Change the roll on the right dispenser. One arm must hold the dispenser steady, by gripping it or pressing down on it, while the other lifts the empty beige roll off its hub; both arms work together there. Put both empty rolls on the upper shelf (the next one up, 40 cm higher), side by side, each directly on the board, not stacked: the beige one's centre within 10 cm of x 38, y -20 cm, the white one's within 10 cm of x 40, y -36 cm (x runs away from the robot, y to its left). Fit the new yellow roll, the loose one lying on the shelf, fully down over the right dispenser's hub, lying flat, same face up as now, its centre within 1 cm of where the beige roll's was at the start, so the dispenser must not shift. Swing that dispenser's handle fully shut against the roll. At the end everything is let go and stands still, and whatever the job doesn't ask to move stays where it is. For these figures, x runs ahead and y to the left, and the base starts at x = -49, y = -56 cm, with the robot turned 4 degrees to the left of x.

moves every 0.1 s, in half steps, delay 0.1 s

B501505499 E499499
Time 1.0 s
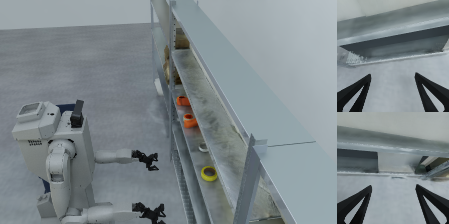C534 R493932561581559501512485402089e341904554 L476939702575565516506517402089e327904682 E500518

R498506496 L499496506 B503509500
R496506496 L499496506 B504514500
R498504498 L499498506 B505517500
L502498504 B506519500
R498504498 L502498504 B506519500
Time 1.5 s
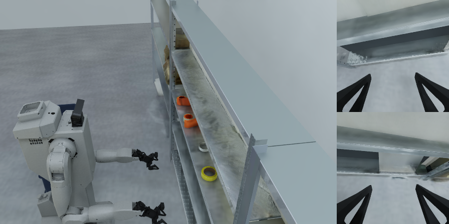C534 R493932565581559501512485402089e341904557 L476939706575565516506517402089e328904685 E500518

B506519500
B506519500
B506519500
B506519500
B506519500
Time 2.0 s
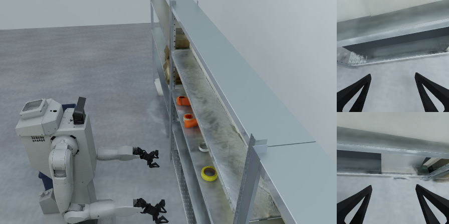C534 R494932571581559501512485402089e342904563 L477939712575565516506517402089e329904692 E500518

B506519500
B506519500
B506519500
B506519500
B506519500
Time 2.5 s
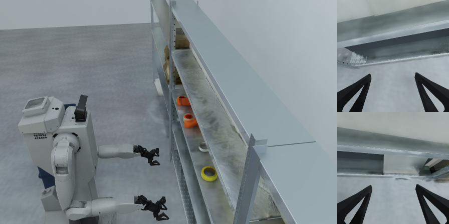C534 R496932577581559501512485402089e343904569 L478939718575565516506517402089e330904698 E500518

B506519500
B506519500
B506519500
B506519500
B506519500
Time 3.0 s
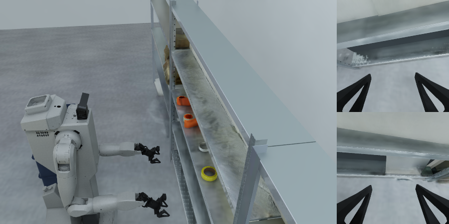C534 R497932583581559501512485402089e344904575 L479939724575565516506517402089e331904704 E500518

B506519500
B506519500
B506519500
B506519500
B506519500
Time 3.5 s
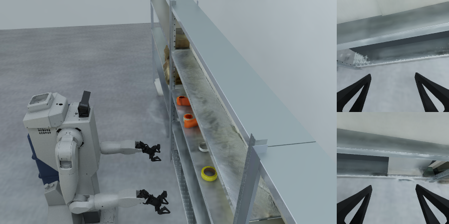C534 R498932590581559501512485402089e345904582 L481939730575565516506517402089e332904710 E500518

B506519500
B506519500
B506519500
B506519500
B506519500
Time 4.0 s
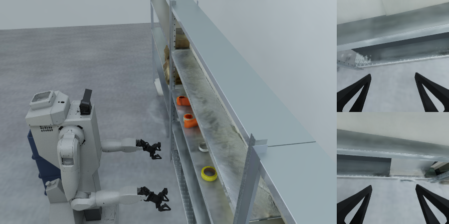C534 R499932596581559501512485402089e347904588 L482939737575565516506517402089e333904716 E500518

B506519500
B506519500
B507519500
B507519500
B506519500
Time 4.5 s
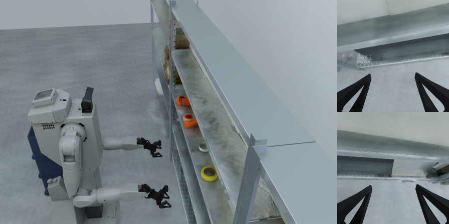C534 R500932602581559501512485402089e348904594 L483939743575565516506517402089e334904723 E500518

B506520500
B506520500
B506519500
B506519500
B506519500
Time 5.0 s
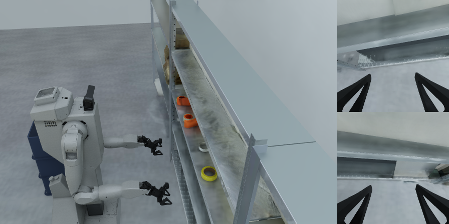C534 R501932608581559501512485402089e349904600 L484939749575565516506517402089e335904729 E500518

B506519500
B506519500
B506519500
B506519500
B506519500
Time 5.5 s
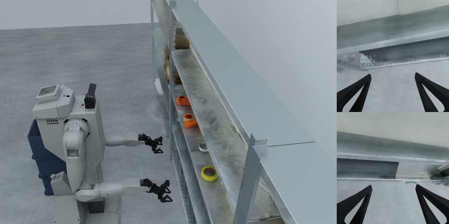C534 R502932614581559501512485402089e350904607 L485939755575565516506517402089e336904735 E500518

B506519500
B506519500
B506519500
B506519500
B506519500
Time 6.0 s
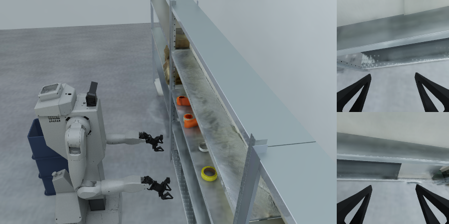C534 R503932621581559501512485402089e351904613 L486939761575565516506517402089e337904741 E500518

B506519500
B506519500
B507519500
B507519500
B506519500
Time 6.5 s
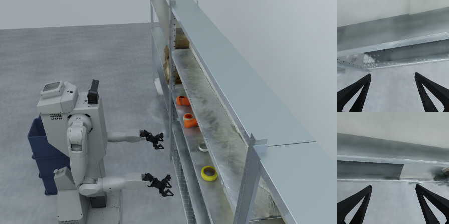C534 R504932627581559501512485402089e352904619 L487939768575565516506517402089e339904747 E500518

B506519500
B506519500
B506519500
B506519500
B506519500
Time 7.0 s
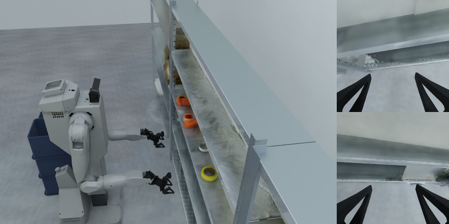C534 R506932633581559501512485402089e353904625 L488939774575565516506517402089e340904754 E500518

B506519500
B506519500
B506519500
B506519500
B506519500
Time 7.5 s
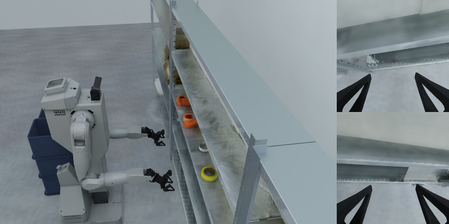C534 R507932639581559501512485402089e354904631 L489939780575565516506517402089e341904760 E500518

B506519500
B506519499
B506519500
B506519500
B505515500
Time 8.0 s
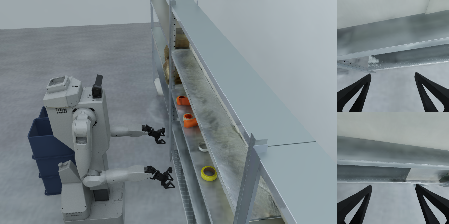C534 R508932645581559501512485402089e355904637 L491939786575565516506517402089e342904766 E500518

B504510500
B502505500
hold
hold
hold
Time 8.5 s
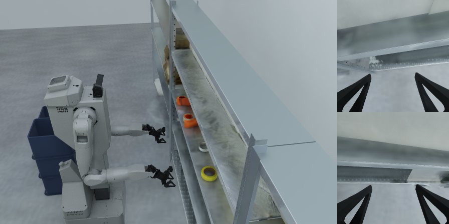C534 R508932648581559501512485402089e356904639 L491939788575565516506517402089e342904770 E500518

R500472504500498502500 L500474496498504500500
R499444508502494502500 L501448490496510498500
R501404512502490502491 L503412484496516496500
R503378514504490500491 L503394486496520496500
R505366516504490500489 L503384484496522496500
R505366516504488502494 L508378483497522494500
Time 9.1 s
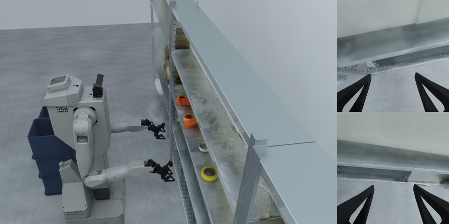C534 R507913650577563508519488403078e359902632 L490921785576565503494512401089e342902777 E500518

R503372512502488504491 L508380481497520494500
R502410502498492504494e573396262 L503422488498512498500
R496396500497492508500e595376245 L503418488498512496500
R491366507499488512494e618348235 L504406480494518497500
R489330511499484512494e638318233 L504382476494522495500
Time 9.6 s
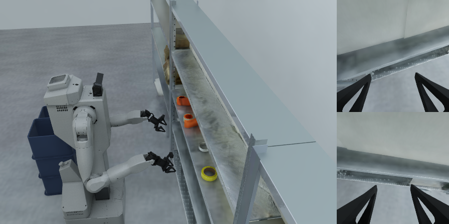C534 R508898654577562515525492403065e368894613 L491900779578562488480506402089e346897790 E500518

R488350505497486512491e626322260 L504414496500514496500e524428661
R484328505497484514494e635298265 L504394496500518496500e535412670
R480358498495488516500e619306292 L500418496500516498500e528422635
R478336498495486516500e621298308 L501394486498520498500e540408640
R479360492495488514494e603312334 L503416494500514498500e532422611
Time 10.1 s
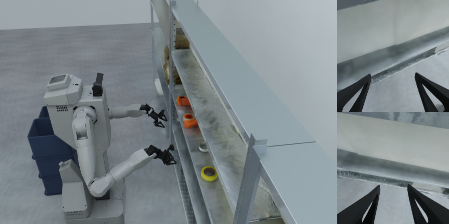C534 R509882658575563521531494405056e381879591 L492885776577560478470504405089e351886813 E500518

R480338494495488514494e603308353 L505396492500516496500e539418602
R482318496497486514500e604298367 L505378488499520494500e546412596
R485346493497488512493e584320389 L506410497501514494500
R494332497497488510493e588324409 L506412497501512494500
R502320502499486510500e591320426 L504404482496516496500e539432554
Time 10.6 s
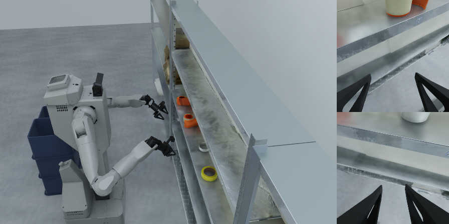C534 R507862660570567526538496408042e395859575 L494862775576556468459504409089e359870832 E500518

R504350502499490508500e574342438 L500434482496514498500e527434553
R541354512499488506500e594348464 L512412495501514494500
R574356523501488506500e612340484 L523394490497518494500
R571376518501490506500e598354487 L517422485496514496500e539440534
R593396516501492506500e600368501 L535440493499508494500e544436530
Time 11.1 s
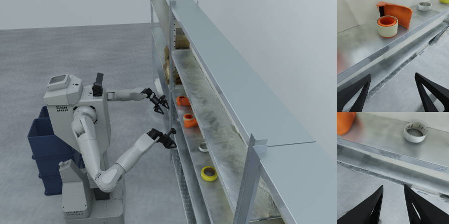C534 R510849663566569530543497410042e405843570 L495844768571553454446500416089e368858840 E500518

R611412520502494504500e603380515 L550452498500510496500
R629424519502494502500e606394529 L567448496498512496500
R642438525e609406542 L575454487496512496500e572454500
R652448528e610414552 L581466487497508494500e570452498
R656458530500496500500e611422562 L585482489496508496500e569456494
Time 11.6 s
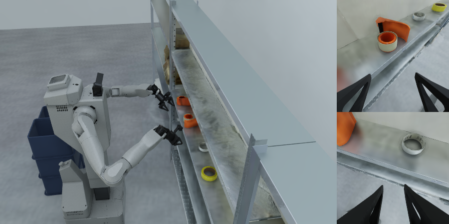C534 R522844664563571532545499411042e416833572 L507839765567552448439500421089e380849842 E500518

R656466534e606428568 L576480499496506496500e559462493
R650470531e600432567 L562484501e547468494
R634474528e589436562 L540480498
R612476526500498498500e574440553 L524482496
R581474519e553444537 L514490495
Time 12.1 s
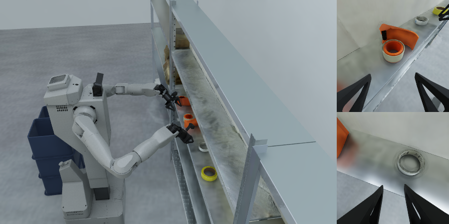C534 R543844669562572533547500412042e428825580 L519837765567551446437500422089e389843842 E500518

R557474515e536452525 L508496497e505472510
R537476509 L502500496e501466516
R525482510 L501494506
R517494508e514468505 L507476515
R516502505e512462503 L505484507
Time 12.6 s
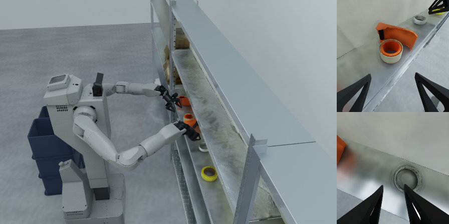C534 R552843671563571533547499412042e435818585 L519838764566550445436499423089e390839843 E500518

R516490505 Le499474512
R522474506 L498504496e499470514
R517482508 L499496506
R507494509e508474503 L503486508
R501496506e504474498 L502494500
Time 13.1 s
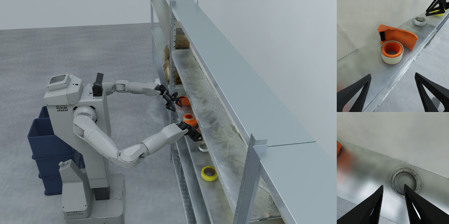C534 R555843672562571533547499412042e437813586 L520837764567550445437499423089e390837844 E500518

R502486502 L498506496
R504480504 L498506498
R502486504
R500494504
R500496502
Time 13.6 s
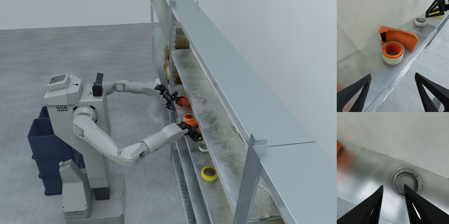C534 R555843672562571533547499412042e438811587 L519838764566551445436499423089e390836844 E500518

R500496502
R500496502
R500496502
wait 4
R514512505
R527526512
R523522508
R511530513e511484513
R509534509e509482509
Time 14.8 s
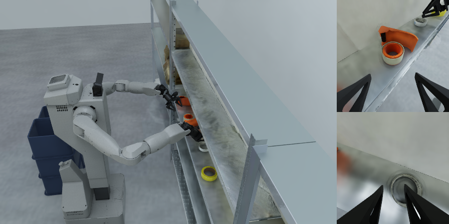C534 R559846674563570534547500412042e440811589 L519838764566551445436499423089e390836844 E500518

R512526505
R512510501
R504512504
R500518502
R500518500e502488500
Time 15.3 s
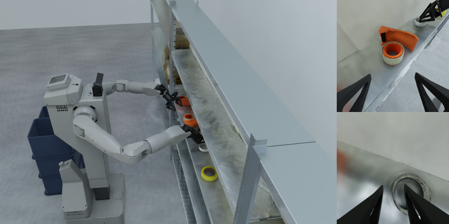C534 R561850675563570534547500412042e441810590 L519838764566551445436499423089e390836844 E500518

R498524498e502488500
R500518498
R504502500
R502502500500500500495
R500502502500498500495
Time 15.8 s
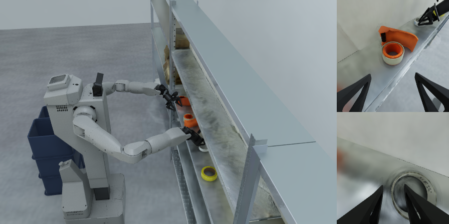C534 R561855674562571533547499412041e441810590 L519838764566551445436499423089e390836844 E500518

R500502502500500500490
R500500500500500500490
R500502500500500502490
R500502498500500502490
R500500498500500500490
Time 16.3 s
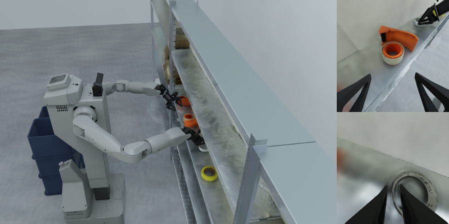C534 R561855674562571533548500412021e441810590 L519838764566551445436499423089e390836844 E500518

R498500500500500500490
R498500500500500500491
R500500500500500500493
R500498500500500500495
R500498500500500500495
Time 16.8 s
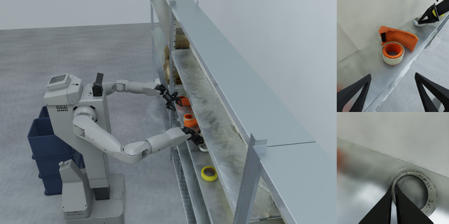C534 R561855674562571533548500412006e441809590 L519838764566551445436499423089e390836844 E500518

R500498500500500500495
R500498500500500500495
R500498500500500500505
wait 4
R500470500
R500444500
R478414498
R458390500502496496500
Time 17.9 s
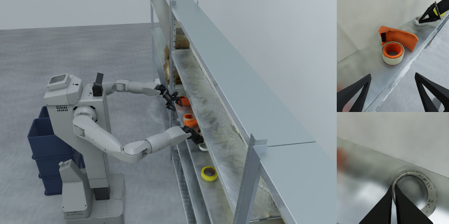C534 R560849675562571533548500412006e439807588 L519838764566551445436499423089e390836844 E500518

R426400495502492498500
R411422482500492498500
R399434481500492500500
R397438483500492500500e445460437
R399434485500492500500e443456443
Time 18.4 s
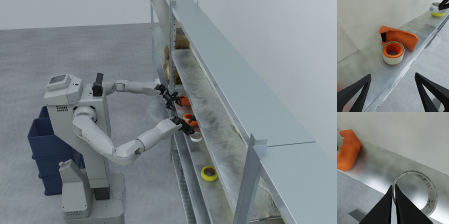C534 R537831674558571539554501416006e430800576 L519838764566551445437499423089e390836844 E500518

R401420487500492496500
R413414488500494496500
R421420491500494498500
R438408494
R454390498500496498500e479444488
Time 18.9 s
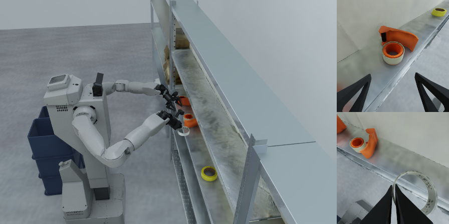C534 R517813672556571541558501419006e420792567 L519838764566551445437499423089e390836844 E500518

R473372506e494428501
R487358507e497402510
R493346511e492374517
R499332512e484344525
R499358508e484366521
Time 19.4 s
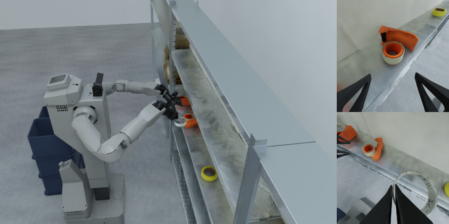C534 R513794673556571542560501420006e418780566 L519838764566551445437499423089e390836844 E500518

R497332510e471336530
R497352508e474358526
R497326508e469338529
R495348506e472362524
R495326508e476360524 L500494500
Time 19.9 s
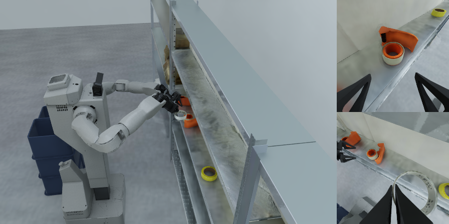C534 R513780674555572542560501420006e416764569 L519838764567550445436499423089e390835844 E500518

R495316512503504490500e478362524 L500496500
R495402506498500496500e489416511
R497410508500500496500e493428509
R498456504498500504500
R518438506
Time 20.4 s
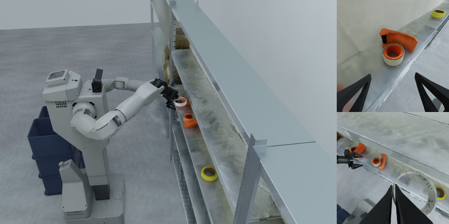C534 R512758676558570543559500420006e414745573 L520836765567550445437500423089e389828844 E500518

R535406513502500498500 L498504500
R529424511498498502500
R541460512494498501500e528434523 L500504498
R555482517493496505500e539446532 L500506498
R575490511495500506500e545460540 L496508500
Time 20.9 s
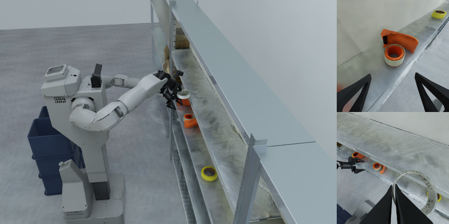C534 R521745678558569543560500420006e419734578 L520837765567550446437500422089e387822844 E500518

R577496515
R575500519 Le497504494
R575506517 L500508500e497508494
R575510515 L498510496
R571510516 L498510496
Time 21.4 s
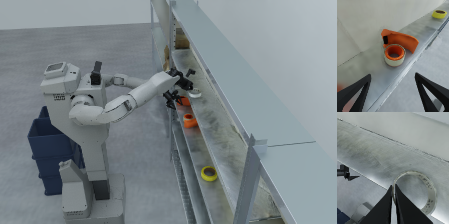C534 R540744681558569543560500420006e428730588 L520837765567550445437500422089e386820843 E500518

R563508514
R537508511 L502496502
R525514508
R522520504
R522526502 L500494500
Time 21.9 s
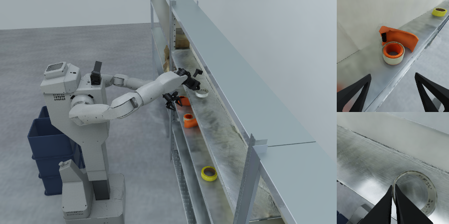C534 R549747684557570542560500420006e434730595 L519838764567551445437500423089e386821843 E500518

R516520499 L500496500
R508516503
R504514502
R502514502e510526495
R502518500e510530495
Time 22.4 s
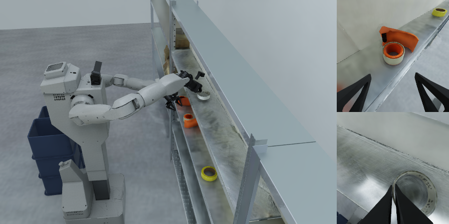C534 R552750684558570542559499419006e436733596 L519838765567551445437500422089e386821843 E500518

R502526500
R503528494
R503514494
hold
hold
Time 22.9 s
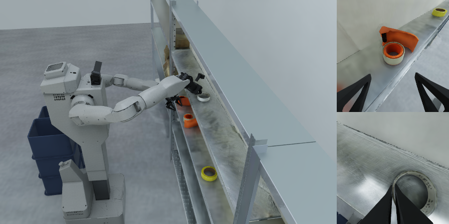C534 R552754685557571542560500420006e438736595 L519838765567551445437500422089e386821843 E500518

hold
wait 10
R500500500500500500522
R500498502500500500522
R500498500500500500515
hold
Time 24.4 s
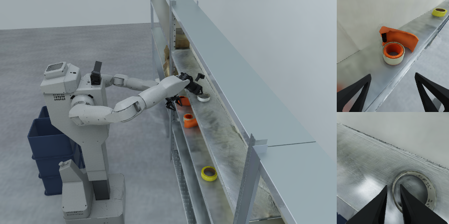C534 R552754685557571542560500420027e437736595 L519838765567551445437500422089e386821843 E500518

hold
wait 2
R498472500
R496448500
R468442497500498500500
R440438497502496496500
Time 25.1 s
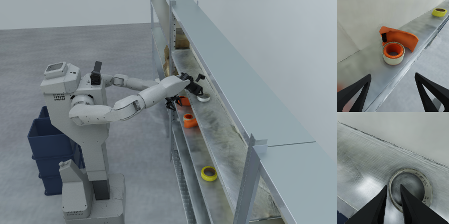C534 R551751682557572540558499419027e435734594 L519838765567551445437500422089e386821843 E500518

R430456502502494498500
R433478486500496500500
R434490480
R429492484500496502500
R427492489500494500500
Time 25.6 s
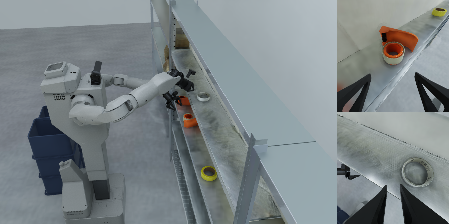C534 R533747682556570544562500422027e426731585 L519838765567551445437500422089e386821843 E500518

R424496491500494500500
R426500491502494500500
R444520503502490500500
R459542512502488500500
R468552517502488500500e510560479
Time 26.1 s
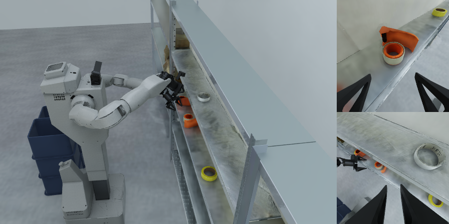C534 R519750682553569549567500426027e420735576 L519838765567551445437500422089e386821843 E500518

R478566522500488500495e521574486 Le502488504
R488576525502488500495e527578490 Le502488504
R494592524502488502494e525572494
R496600526502488504494e524568496 L502494504
R493596530500486504495 L502492504
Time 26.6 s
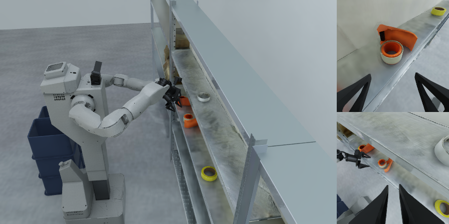C534 R516765687549568554574499433018e424747574 L519839764566551445436499423089e386821843 E500518

R493580530502488502500
R493566530502488500500
R493566530502488500500e518548506
R494564528500490500500e518552506
R493580530502488502495e517556508
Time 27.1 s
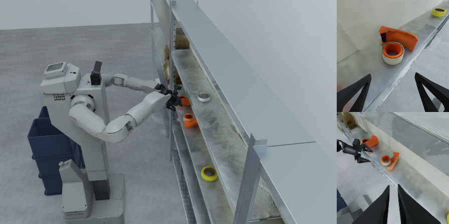C534 R515780693545567559580499439017e427756574 L519838764567550445437499423089e386820843 E500518

R491588531502486502495
R492580527500488502495
R491568529500488502500
R493562532502488500500e517544514
R495562532502488500500e517552514
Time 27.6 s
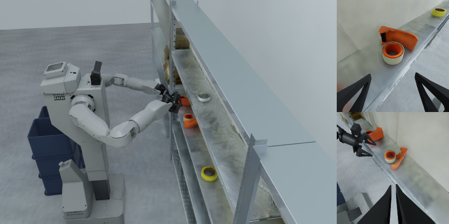C534 R513799700538567564586500449009e431767576 L519838764567550445437499423089e386820843 E500518

R497576532502488502500
R501586532502488502500
R505572531500490500500
R521554534500490500495e527542533
R537544539502488500495e534544545
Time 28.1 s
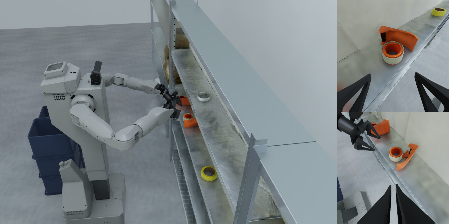C534 R514816707531567568591500458004e435776582 L519838764567550445437499423089e386820843 E500518

R545546540502488500500
R551546539500490502500
R557526539502492502500
R565510538502494498500e537526560
R565504538500492498500e535528563
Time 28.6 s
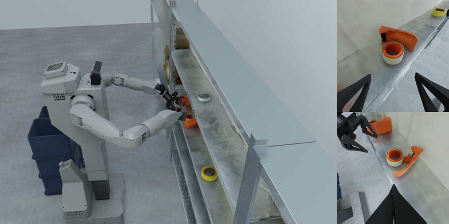C534 R528823716526565571594499466000e444783594 L519838764567551445437499423089e386820843 E500518

R563516538502492502500
R561526536500494502500
R561516538500494500500 L513506491
R565506542500492498500e531516579 L524512482
R565506540500492498500e529518583 L530516475
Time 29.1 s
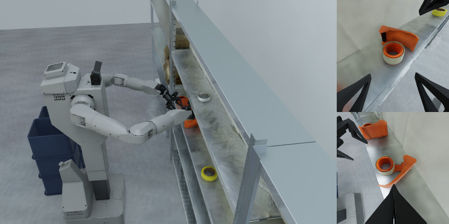C534 R543827723521566573596500473000e451786610 L521840765567551446437499422089e388821842 E500518

R558510547 L538518459
R550520551502496500500 L544522456
R531512539 L531512467
R521508538 L525508470
R519506540 L524508478
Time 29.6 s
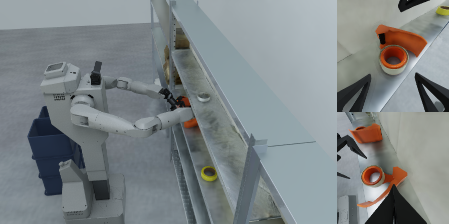C534 R553829734518563575597500477000e457789628 L528845756566551445437499423089e396825835 E500518

R527508531498500500500 L528508480
R518506524 L518504478
R507504529e502512540 L507500485
R508500525e503512534 L503496492
R508506521 L502496496
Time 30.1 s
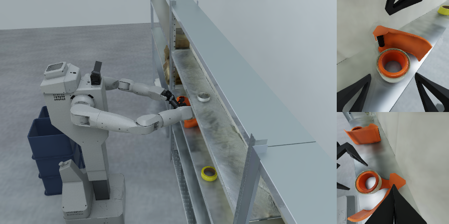C534 R558830739519564575597499476000e458790637 L532847754566551445437499422089e399826832 E500518

R507508517 L500496498
R507504515
R505500516
R505502516
R503502512
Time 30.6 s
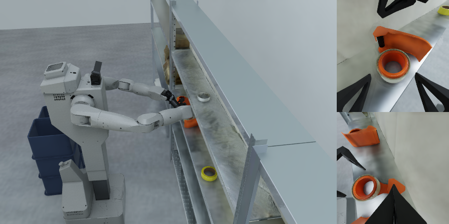C534 R560831742519564574597500476000e458791642 L532847754567551445437499422089e399826832 E500518

R501500506
hold
hold
hold
hold
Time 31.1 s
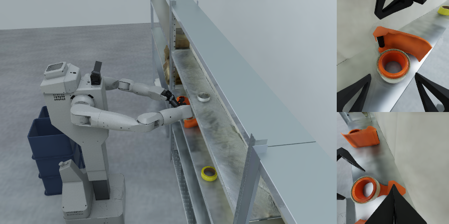C534 R560832742519564574597500476000e458791643 L532847754567551445437499422089e399826831 E500518

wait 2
R499516506 L511506491
R497532508 L520514482
R495540508 L527518472
R493536505 L523514468
R500520502 L514506477
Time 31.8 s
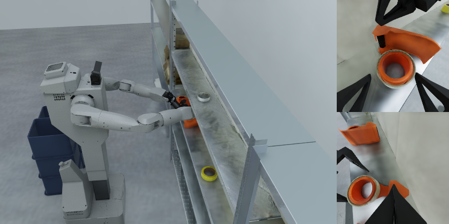C534 R559838744518564575597500477000e458794645 L537850751567551446437500422089e402828828 E500518

R502508498 L511502485
R502506498 L513504489
R502506498 L515506491
R502508498 L511506485
R500508498 L505502484
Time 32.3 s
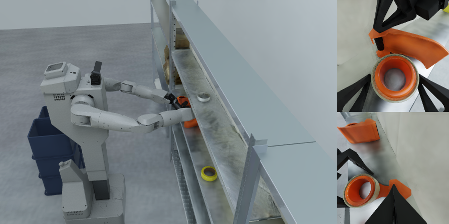C534 R559839744518564575597500477000e458795645 L540852748567551446437500422089e405829825 E500518

R498514496 L503500490500502500495
R499518494 L502498498500502500495
R499520492 L502498500500502500490
R497520494 L500496500500500500490
R497520494 L500498498500500500490
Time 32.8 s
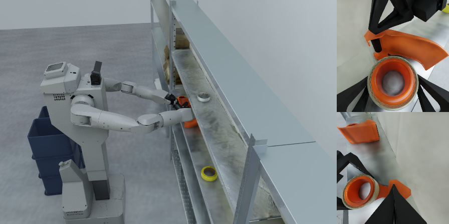C534 R559839744518563576597499478000e458795645 L540852747566551445436500423081e406829824 E500518

R496520496 L498498500500500500495
R496520496 L500498500500500500495
R496518496 L500498500500500500495
R496518496 L500498500500500500505
R496518496
R496518496
R496518496
R497518494
R496516496
R498516496
R498516496
R496516496
R497516494
R496516496 L500488502
R496516496 L501478508
R496516496 L501460506
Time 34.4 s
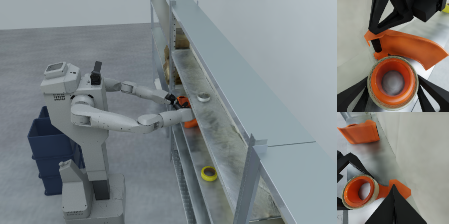C534 R560839744519562576597499477000e458795645 L540852747566551445436500423081e406828824 E500518

R496516496 L502446504
R496516496 L502434504
R496516496 L502430504
R494516495 L498428504
R494516497 L494422501
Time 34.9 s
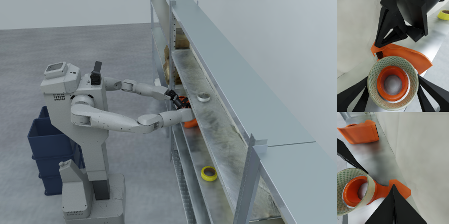C534 R560839744519562576597499477000e458795645 L540839747566551445436499423081e407825826 E500518

R496516496 L496434502
R496516496 L474446500500494500500
R496516496 L450458496500490500500
R494516495 L431460490500494500500
R494516495 L452486496e475488528
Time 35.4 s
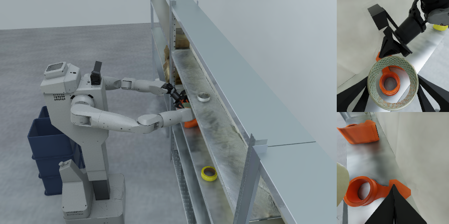C534 R560839744519562576597499477000e458795645 L532822746570549448440500420081e405822829 E500518

R498508498 L452488496500496502500e475484528
R502500502 L448476501502490500500
R502494504 L434452496500490498500
R504492500 L452468494
R502480500 L453476490500496502500e484474527
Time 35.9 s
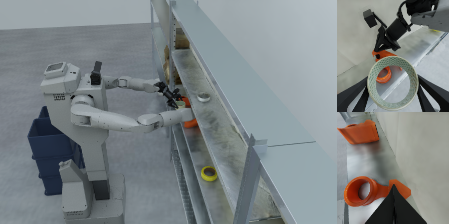C534 R560839744518563575597500477000e458795646 L521817745572549452444500417081e399822834 E500518

R502466498 L446478493502492502500e483466531
R502456498 L436456492502492500500
R502458502 L464450497500496496500
R493456487502502498506 L477452490500498498500e505466512
R485456469502506498506 L478450482e517456512
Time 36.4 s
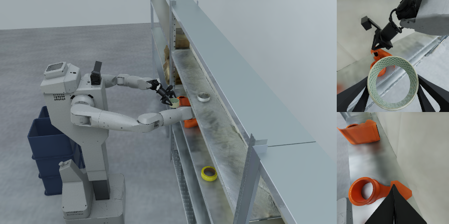C534 R558837744518566573597500476000e458794643 L510811742574551456449499414081e397817839 E500518

R478456454502506500506e491500419 L476426480500496498500
R491462463502506500505e493502447 L489428489501496494500
R486476459502506498507 L497440484e526454502
R473488447500510500507 L499444472e534444499
R453484448502508502505 L505422472e543438496
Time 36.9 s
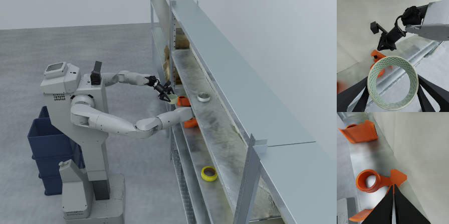C534 R552834735522566572596500470005e456795628 L505802737573553457450498413081e401809839 E500518

R476478456502506500500 L509418485
R480476450500508500505 L510414483501500494500
R475476446500510500505 L504432478e533444493
R454474450504508500500 L501434468e535434493
R473480461502506500500 L502438480e522434500
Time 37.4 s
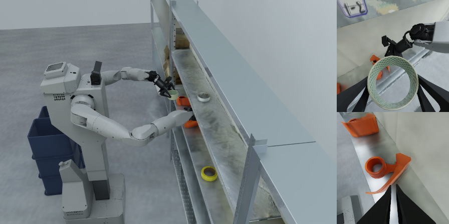C534 R544832723527567569593500463010e450797612 L506788732573554457450498413081e409799838 E500518

R478486450500508500505 L509412485499498492500
R479480442500510500505 L508412481
R463476444502508502500 L505420470e531434485
R480480456502508500500 L500448474e518434496
R493482447502510500504 L502440480e516428495
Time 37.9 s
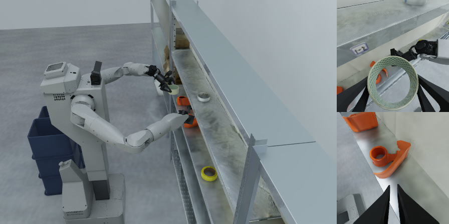C534 R538833710531569566590501456014e444798599 L507773726574552457450499414081e416786835 E500518

R495484439500510500504 L506412482
R490482433500510500500e471480445 L508402479
R494480453502508500500e479476460 L502438476e515438489
R507480446500510498500 L504448474e511430489
R515474439500510498500 L514438479
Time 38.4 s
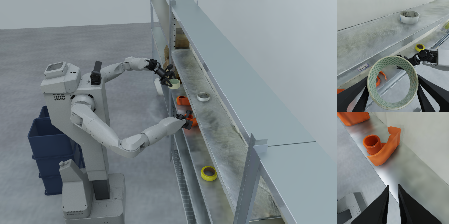C534 R537835695536570561585502448018e437797588 L509760722574552458450500413081e420772832 E500518

R512476433502510498500 L520408478
R510478455502508498500 L512432479e510434483
R512480451502508498506 L528466478e510440481
R517482441500510500506e484474473 L552474482
R518484429500512500500e481472470 L573460490
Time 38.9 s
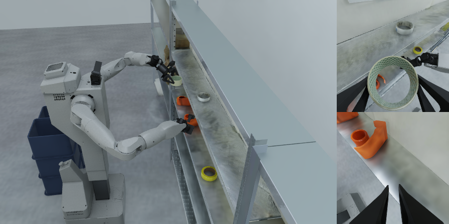C534 R538835683539571558581502442023e433795582 L517746718575550457451500413081e423760827 E500518

R516476455500508498500 L543476486
R521470448502510496500 L540492483e512466477
R521474440502510498500 L554500485e512464475
R522480428500512498500 L576490499
R523480422500514498506 L573476490
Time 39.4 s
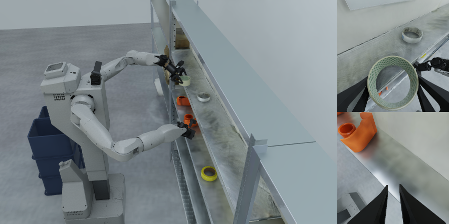C534 R541836669543573553577502436023e429793577 L532746717575551458452500413081e428755820 E500518

R521482420500514498506 L570492482
R521482422502512500500 L570500482e522468456
R523480424502512500500e484478480 L558510485e515464465
R523482424500514498500e484476480 L547500492
R523478424500514498500 L537492489
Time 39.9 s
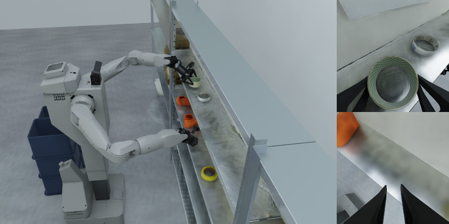C534 R545839650547575547569502428028e424791572 L547748714575551458451500413081e433751812 E500518

R525474426500512498506 L527508492
R525476424500512498506 L514524495e501486494
R523476426500512498500 L507530495e496486502
R521480424500512498500 L502522498
R521482424500514498500 L498498496
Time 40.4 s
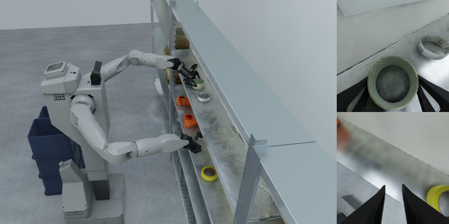C534 R549838632551575541561501421034e421790569 L552753714576551458452500412081e434750809 E500518

R521482424500514498500 L498508496
R520484428500512498506 L498504496
R520482433500510498506
R517482445500508500500 L498496500
R516478459500508498500
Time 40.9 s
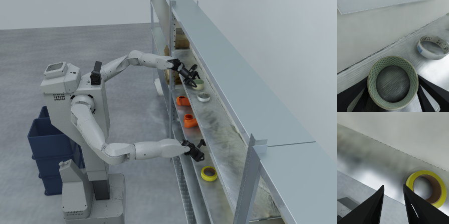C534 R552840615554577534553501415039e419789567 L551753713576550458451500413081e434750810 E500518

R515476471500506496500 Le496486502
R512478479 Le496486500
R510478479502504498500
R510478479
R510476483e500480498
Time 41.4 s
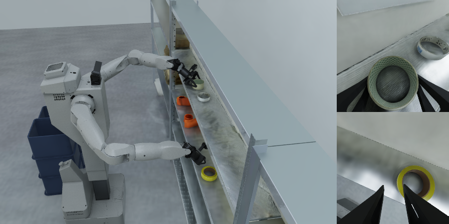C534 R554840609555577532550500413039e419789567 L551753713576550458451500413081e434749810 E500518

R511476485502502496500e502480498
R513468487502504496500
R515464487503504494500
R511470493
R508474497
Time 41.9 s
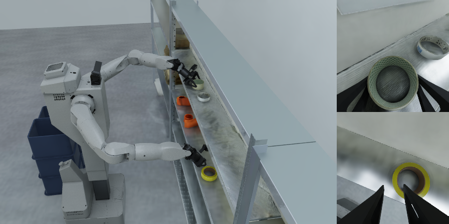C534 R554841605555578530549500413039e419787567 L551753713576550458451500413081e434749810 E500518

R508474501
R508476503
R508474501
R508478501
R504484500
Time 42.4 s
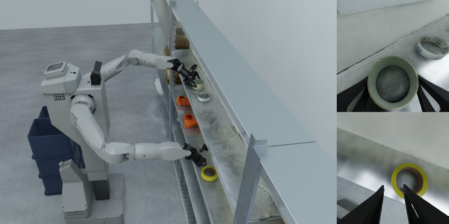C534 R555839605556577531548500412039e419787566 L551753713576550458451500413081e434749810 E500518

R502492500
hold
hold
hold
R509518507 L500498500500500500514
R521536512 L500498500500500500510
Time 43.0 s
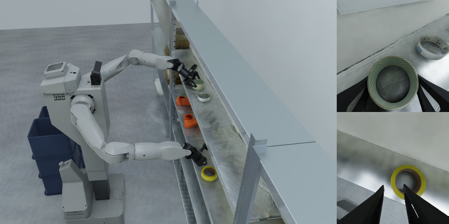C534 R555838605557576531548500412039e419787567 L551753713576550458451500413082e434749810 E500518

R521550508 L500498500500500500508
R516562519 L500494498
R507560513 L483484509
R501550508 L464472519
R498536502 L451468532
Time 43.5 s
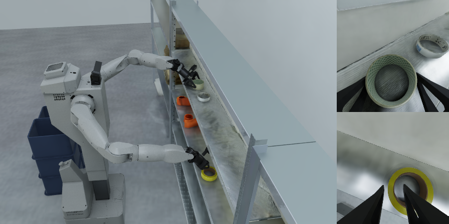C534 R560848607557576531548499412039e423790571 L549754713575551457450500413089e433749811 E500518

R498528500 L448456540
R496518496500500502460 L442462539
R496512498500500502460 L437472537
R498506500500500502475 L458486524
R498506500500500502484 L458490526
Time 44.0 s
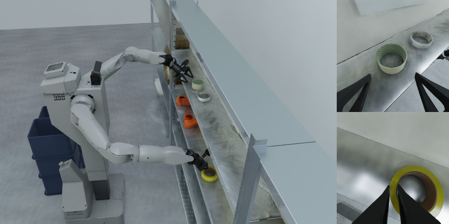C534 R560852607557576531548500412017e423792571 L534747721575550457450499413089e424747823 E500518

R498506498500500500484 L447490528
R498504498500500500484 L436490524
R496504500 L441482533
R498504500 L449484532
L455488528
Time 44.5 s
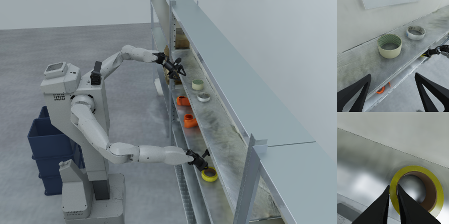C534 R560852606557576531548500412017e423792571 L522745727575550457451499413089e416747831 E500518

L462492521
R498502498 L475492514
L479492512
L481492510
L481492510
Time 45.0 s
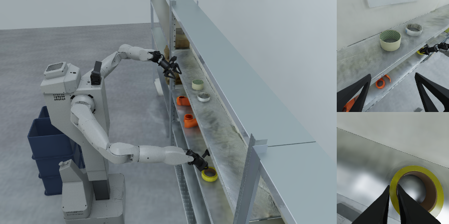C534 R560852606557576531548500412017e423792571 L515745730575551457451499413089e411747836 E500518

L485492511
L485492509e485488509
L485494507e485486509
L485488507
L492490505
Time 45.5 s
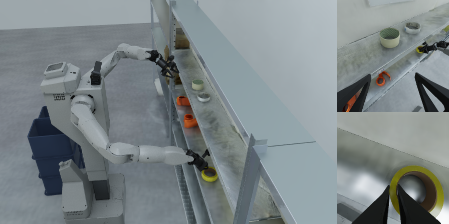C534 R560852606557576531548500412017e423792571 L511744732575551457450500413089e408746838 E500518

L498494504
L502496502
hold
L502496502
L502496502
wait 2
R496472500
R492446499
R485420529
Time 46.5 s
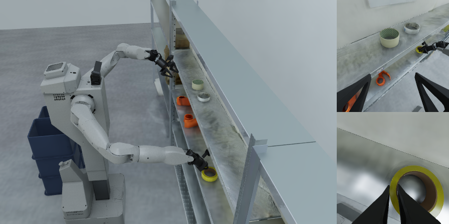C534 R559851607556577531548500412016e423791571 L510744732575550457450500413089e407746839 E500518

R489396555500502496490
R497406580503502492490
R502426587503500492490
R498456588
R496466588502500496490
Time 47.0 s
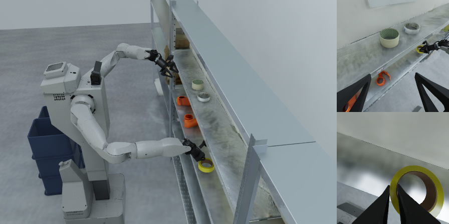C534 R554840619556578528545500411016e421789569 L510743732575550457450500413089e407746839 E500518

R497466586
R497462586
R497462586502500496490
R499460586
R499462586e524482520
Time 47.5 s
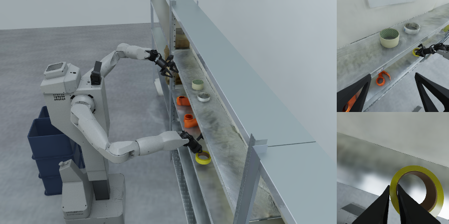C534 R552839637556578527543500410016e425790573 L510743732575550457450500413089e407746839 E500518

R496462588503500494490e526478520
R501452586501502494490
R503444587503500492490
R500446588503498492490
R498454588503500494490
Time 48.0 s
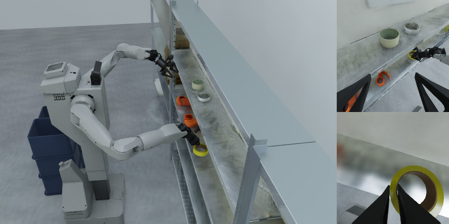C534 R549837655557578525541500409016e431790578 L510743732575550457450500413089e407746839 E500518

R499458586
R496460588503500494490e531476533
R496460590505500494490e531470533
R499452584503500494490
R503442587503500492490
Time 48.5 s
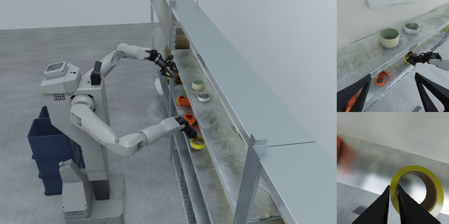C534 R546837673556579524539500408016e437789586 L510743732575550457450500413089e407746839 E500518

R500446588503500492490
R496454590505500494490
R494456590502500496490
R494456588503502494490e532474547
R496456588503502494490e532470547
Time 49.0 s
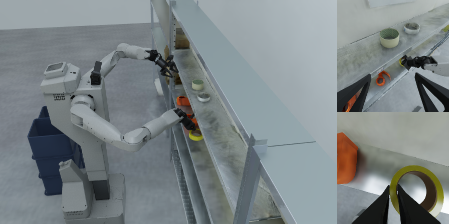C534 R544833691558578523537500407016e444788596 L510743732575550457450500413089e407746839 E500518

R499450586503500494490
R498448588505500494490
R499452584503502494490
R499456582503502494490
R497458586503500494490
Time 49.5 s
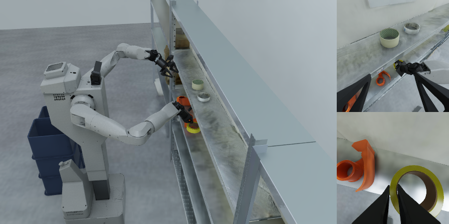C534 R542831710558578521536499407016e450787608 L510743732575550457450500413089e407746839 E500518

R497458584505500494490
R497460584505500494490
R497462584
R495466584
R493466586e520480566
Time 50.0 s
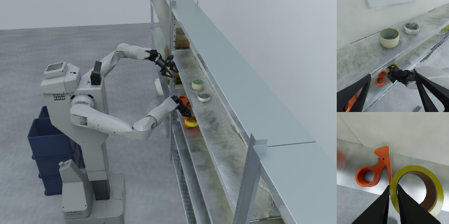C534 R539830728559578522535499406016e455787621 L510743732575550457450500413089e407746839 E500518

R493468586e518482568
R495464582
R495466582
R495468586
R495468584
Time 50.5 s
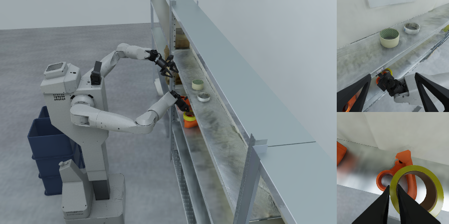C534 R537830746559578522535499406016e458787636 L510743732575550457450500413089e407746839 E500518

R493478578
R494486564
R498488544
R502498522
R505500510
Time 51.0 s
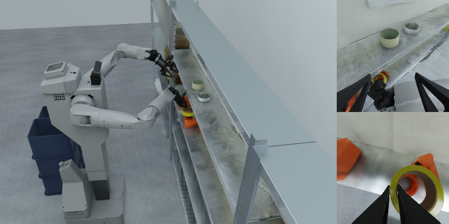C534 R534831760559577524537500407016e459788647 L510743732575550457450500413089e407746839 E500518

R508500501
R508498501
R506492503
R508490503
R508488503
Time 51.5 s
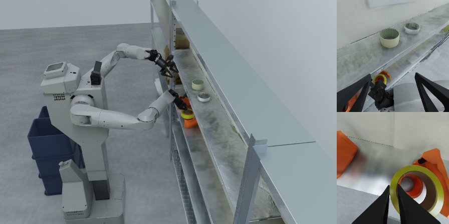C534 R534838759559578523536500407016e459791648 L510743732575550457450500413089e407746839 E500518

R508488505
R508486505
R508480503
R508476503
R508474505
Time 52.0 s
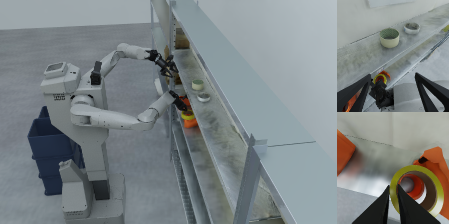C534 R534839759559577522536500407016e458791648 L510743732575550457451500413089e407746839 E500518

R508474505
R508474505
R506480503
R504482502
R504486502
R502490502
R500494500
hold
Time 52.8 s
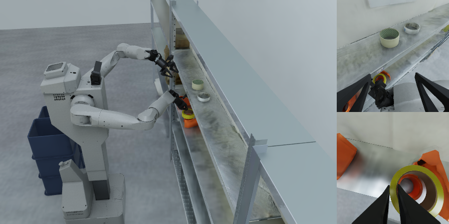C534 R535837759560577523536500407016e459791648 L510743732575550457451500413089e407746839 E500518

hold
R500500502
R500502500
R500504500
R502506500
R500510500
R500512498
R500520498
R500524498
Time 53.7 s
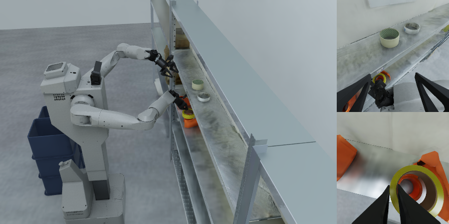C534 R536837759561576523536500407016e458791648 L510743732575550457451500413089e407746839 E500518

R500520498
R496520498e496518504
R498520500e496520504
R498520500
R498522498
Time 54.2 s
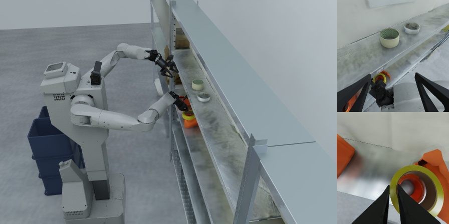C534 R536841759561576523535500406016e458794648 L510743732575550457451500413089e407746839 E500518

R500520496
R498518496
R498514498
R498510498
R498508498
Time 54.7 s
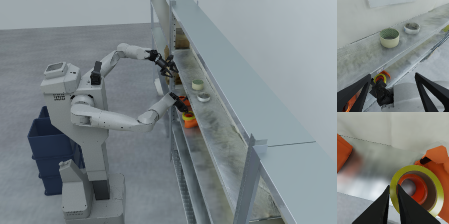C534 R536843759560576523535500406016e458795648 L510743732575550457451500413089e407746839 E500518

R498508498
R498506498
R498506498
R500504498
hold
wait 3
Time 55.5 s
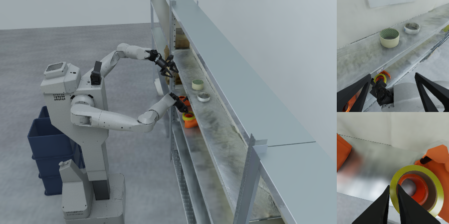C534 R536843759560576523535500406016e458795648 L510743732575550457451500413089e407746839 E500518

hold
R500498500500500500514
R500498502500500500513
R500498500500500500511
hold
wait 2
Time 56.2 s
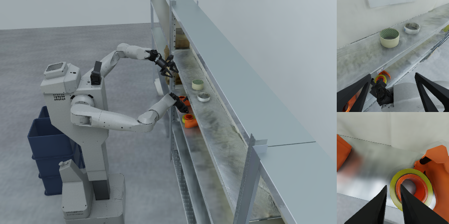C534 R537843759561576523535500406027e458795648 L510743732575550457451500413089e407746839 E500518

hold
R498470500
R500444500
R506440474500500500495
R516442449500500500495
R517470447
R522490436498504500492
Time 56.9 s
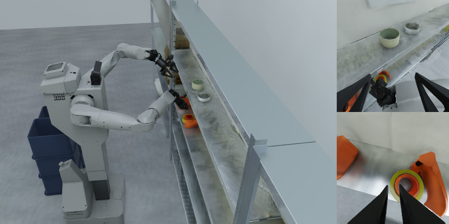C534 R537833754560577523536500407023e458791643 L510743732575550457451500413089e407746839 E500518

R516502431500502502492
R515502425
R517500419498500502494
R522500416498502502494
R519500419
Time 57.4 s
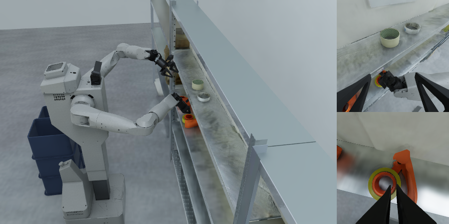C534 R541834737558578522535500406006e457790630 L510743732575550457451500413089e407746839 E500518

R519506423500500502493
R517514423498500502493
R514516437
R505534468
R496550496
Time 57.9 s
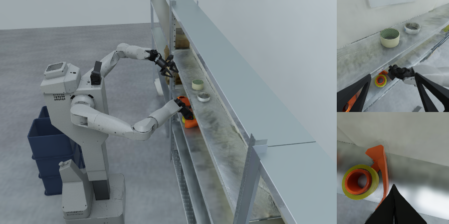C534 R546837720559578521534499406000e454790620 L510743732575550457451500413089e407746839 E500518

R491548507
R478536518
R476512524
R484500521
R484498525
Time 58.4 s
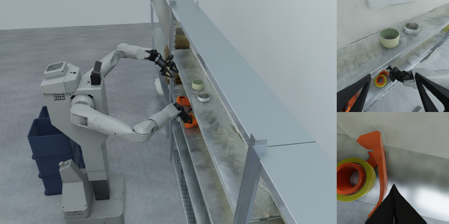C534 R542845723558579521535499406000e454794620 L510743732575550457451500413089e407746839 E500518

R486496521
R484498521
R488498517
R491498515
R491498515
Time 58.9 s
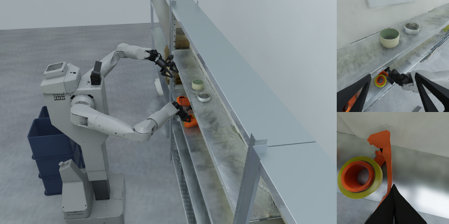C534 R540845726558579520535499406000e454794622 L510743732575550457451500413089e407746839 E500518

R490498517
R488498521
R490500517
R493500511
R495498506
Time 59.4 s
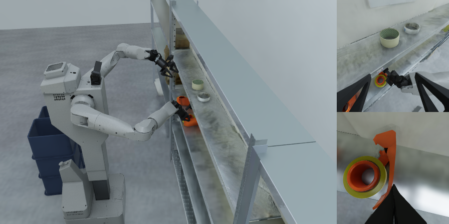C534 R539845729558579521535499406000e455794624 L510743732575550457451500413089e407746839 E500518

R498498504
R498498504
R498498502
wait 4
R497498508
R497498516
R494498522
R494498526
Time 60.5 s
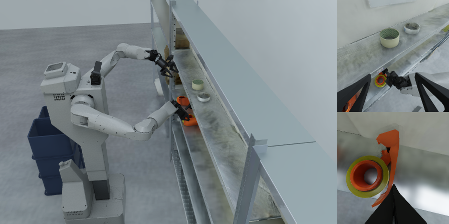C534 R538845732558579521535499406000e455794625 L510743732575550457451500413089e407746839 E500518

R497498514
R502500504
R506492482
R507484464
R491466461500500500514
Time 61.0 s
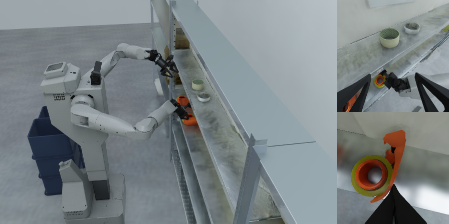C534 R537844734558579521535499406000e455794626 L510743732575550457451500413089e407746839 E500518

R478452458500500500514
R459432466500500498532
R448422471500500498522
R454434478500500498523
R466446481500500498512
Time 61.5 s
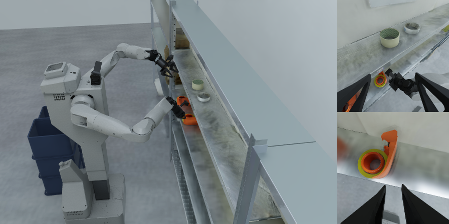C534 R526831726557579522536500407038e453789615 L510743732575550457451500413089e407746839 E500518

R485472487500500498506e498466482
R499482492
R504492496
R504498496
R504498496
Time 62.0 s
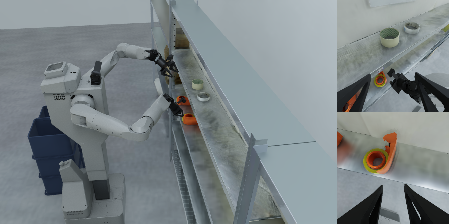C534 R524828725557579522536500407043e452785612 L510743732575550457451500413089e407746839 E500518

R504498496
hold
hold
hold
hold
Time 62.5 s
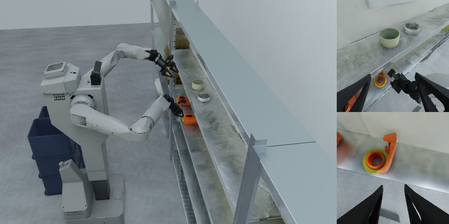C534 R524828725558579522536500407043e452785612 L510743732575550457451500413089e407746839 E500518

hold
hold
hold
hold
hold
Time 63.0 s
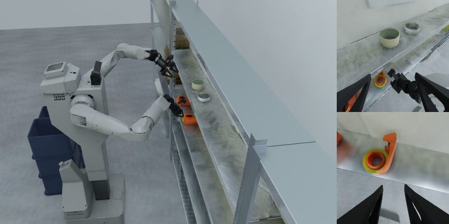C534 R524828725558579522536500407043e452785612 L510743732575550457451500413089e407746839 E500518

done
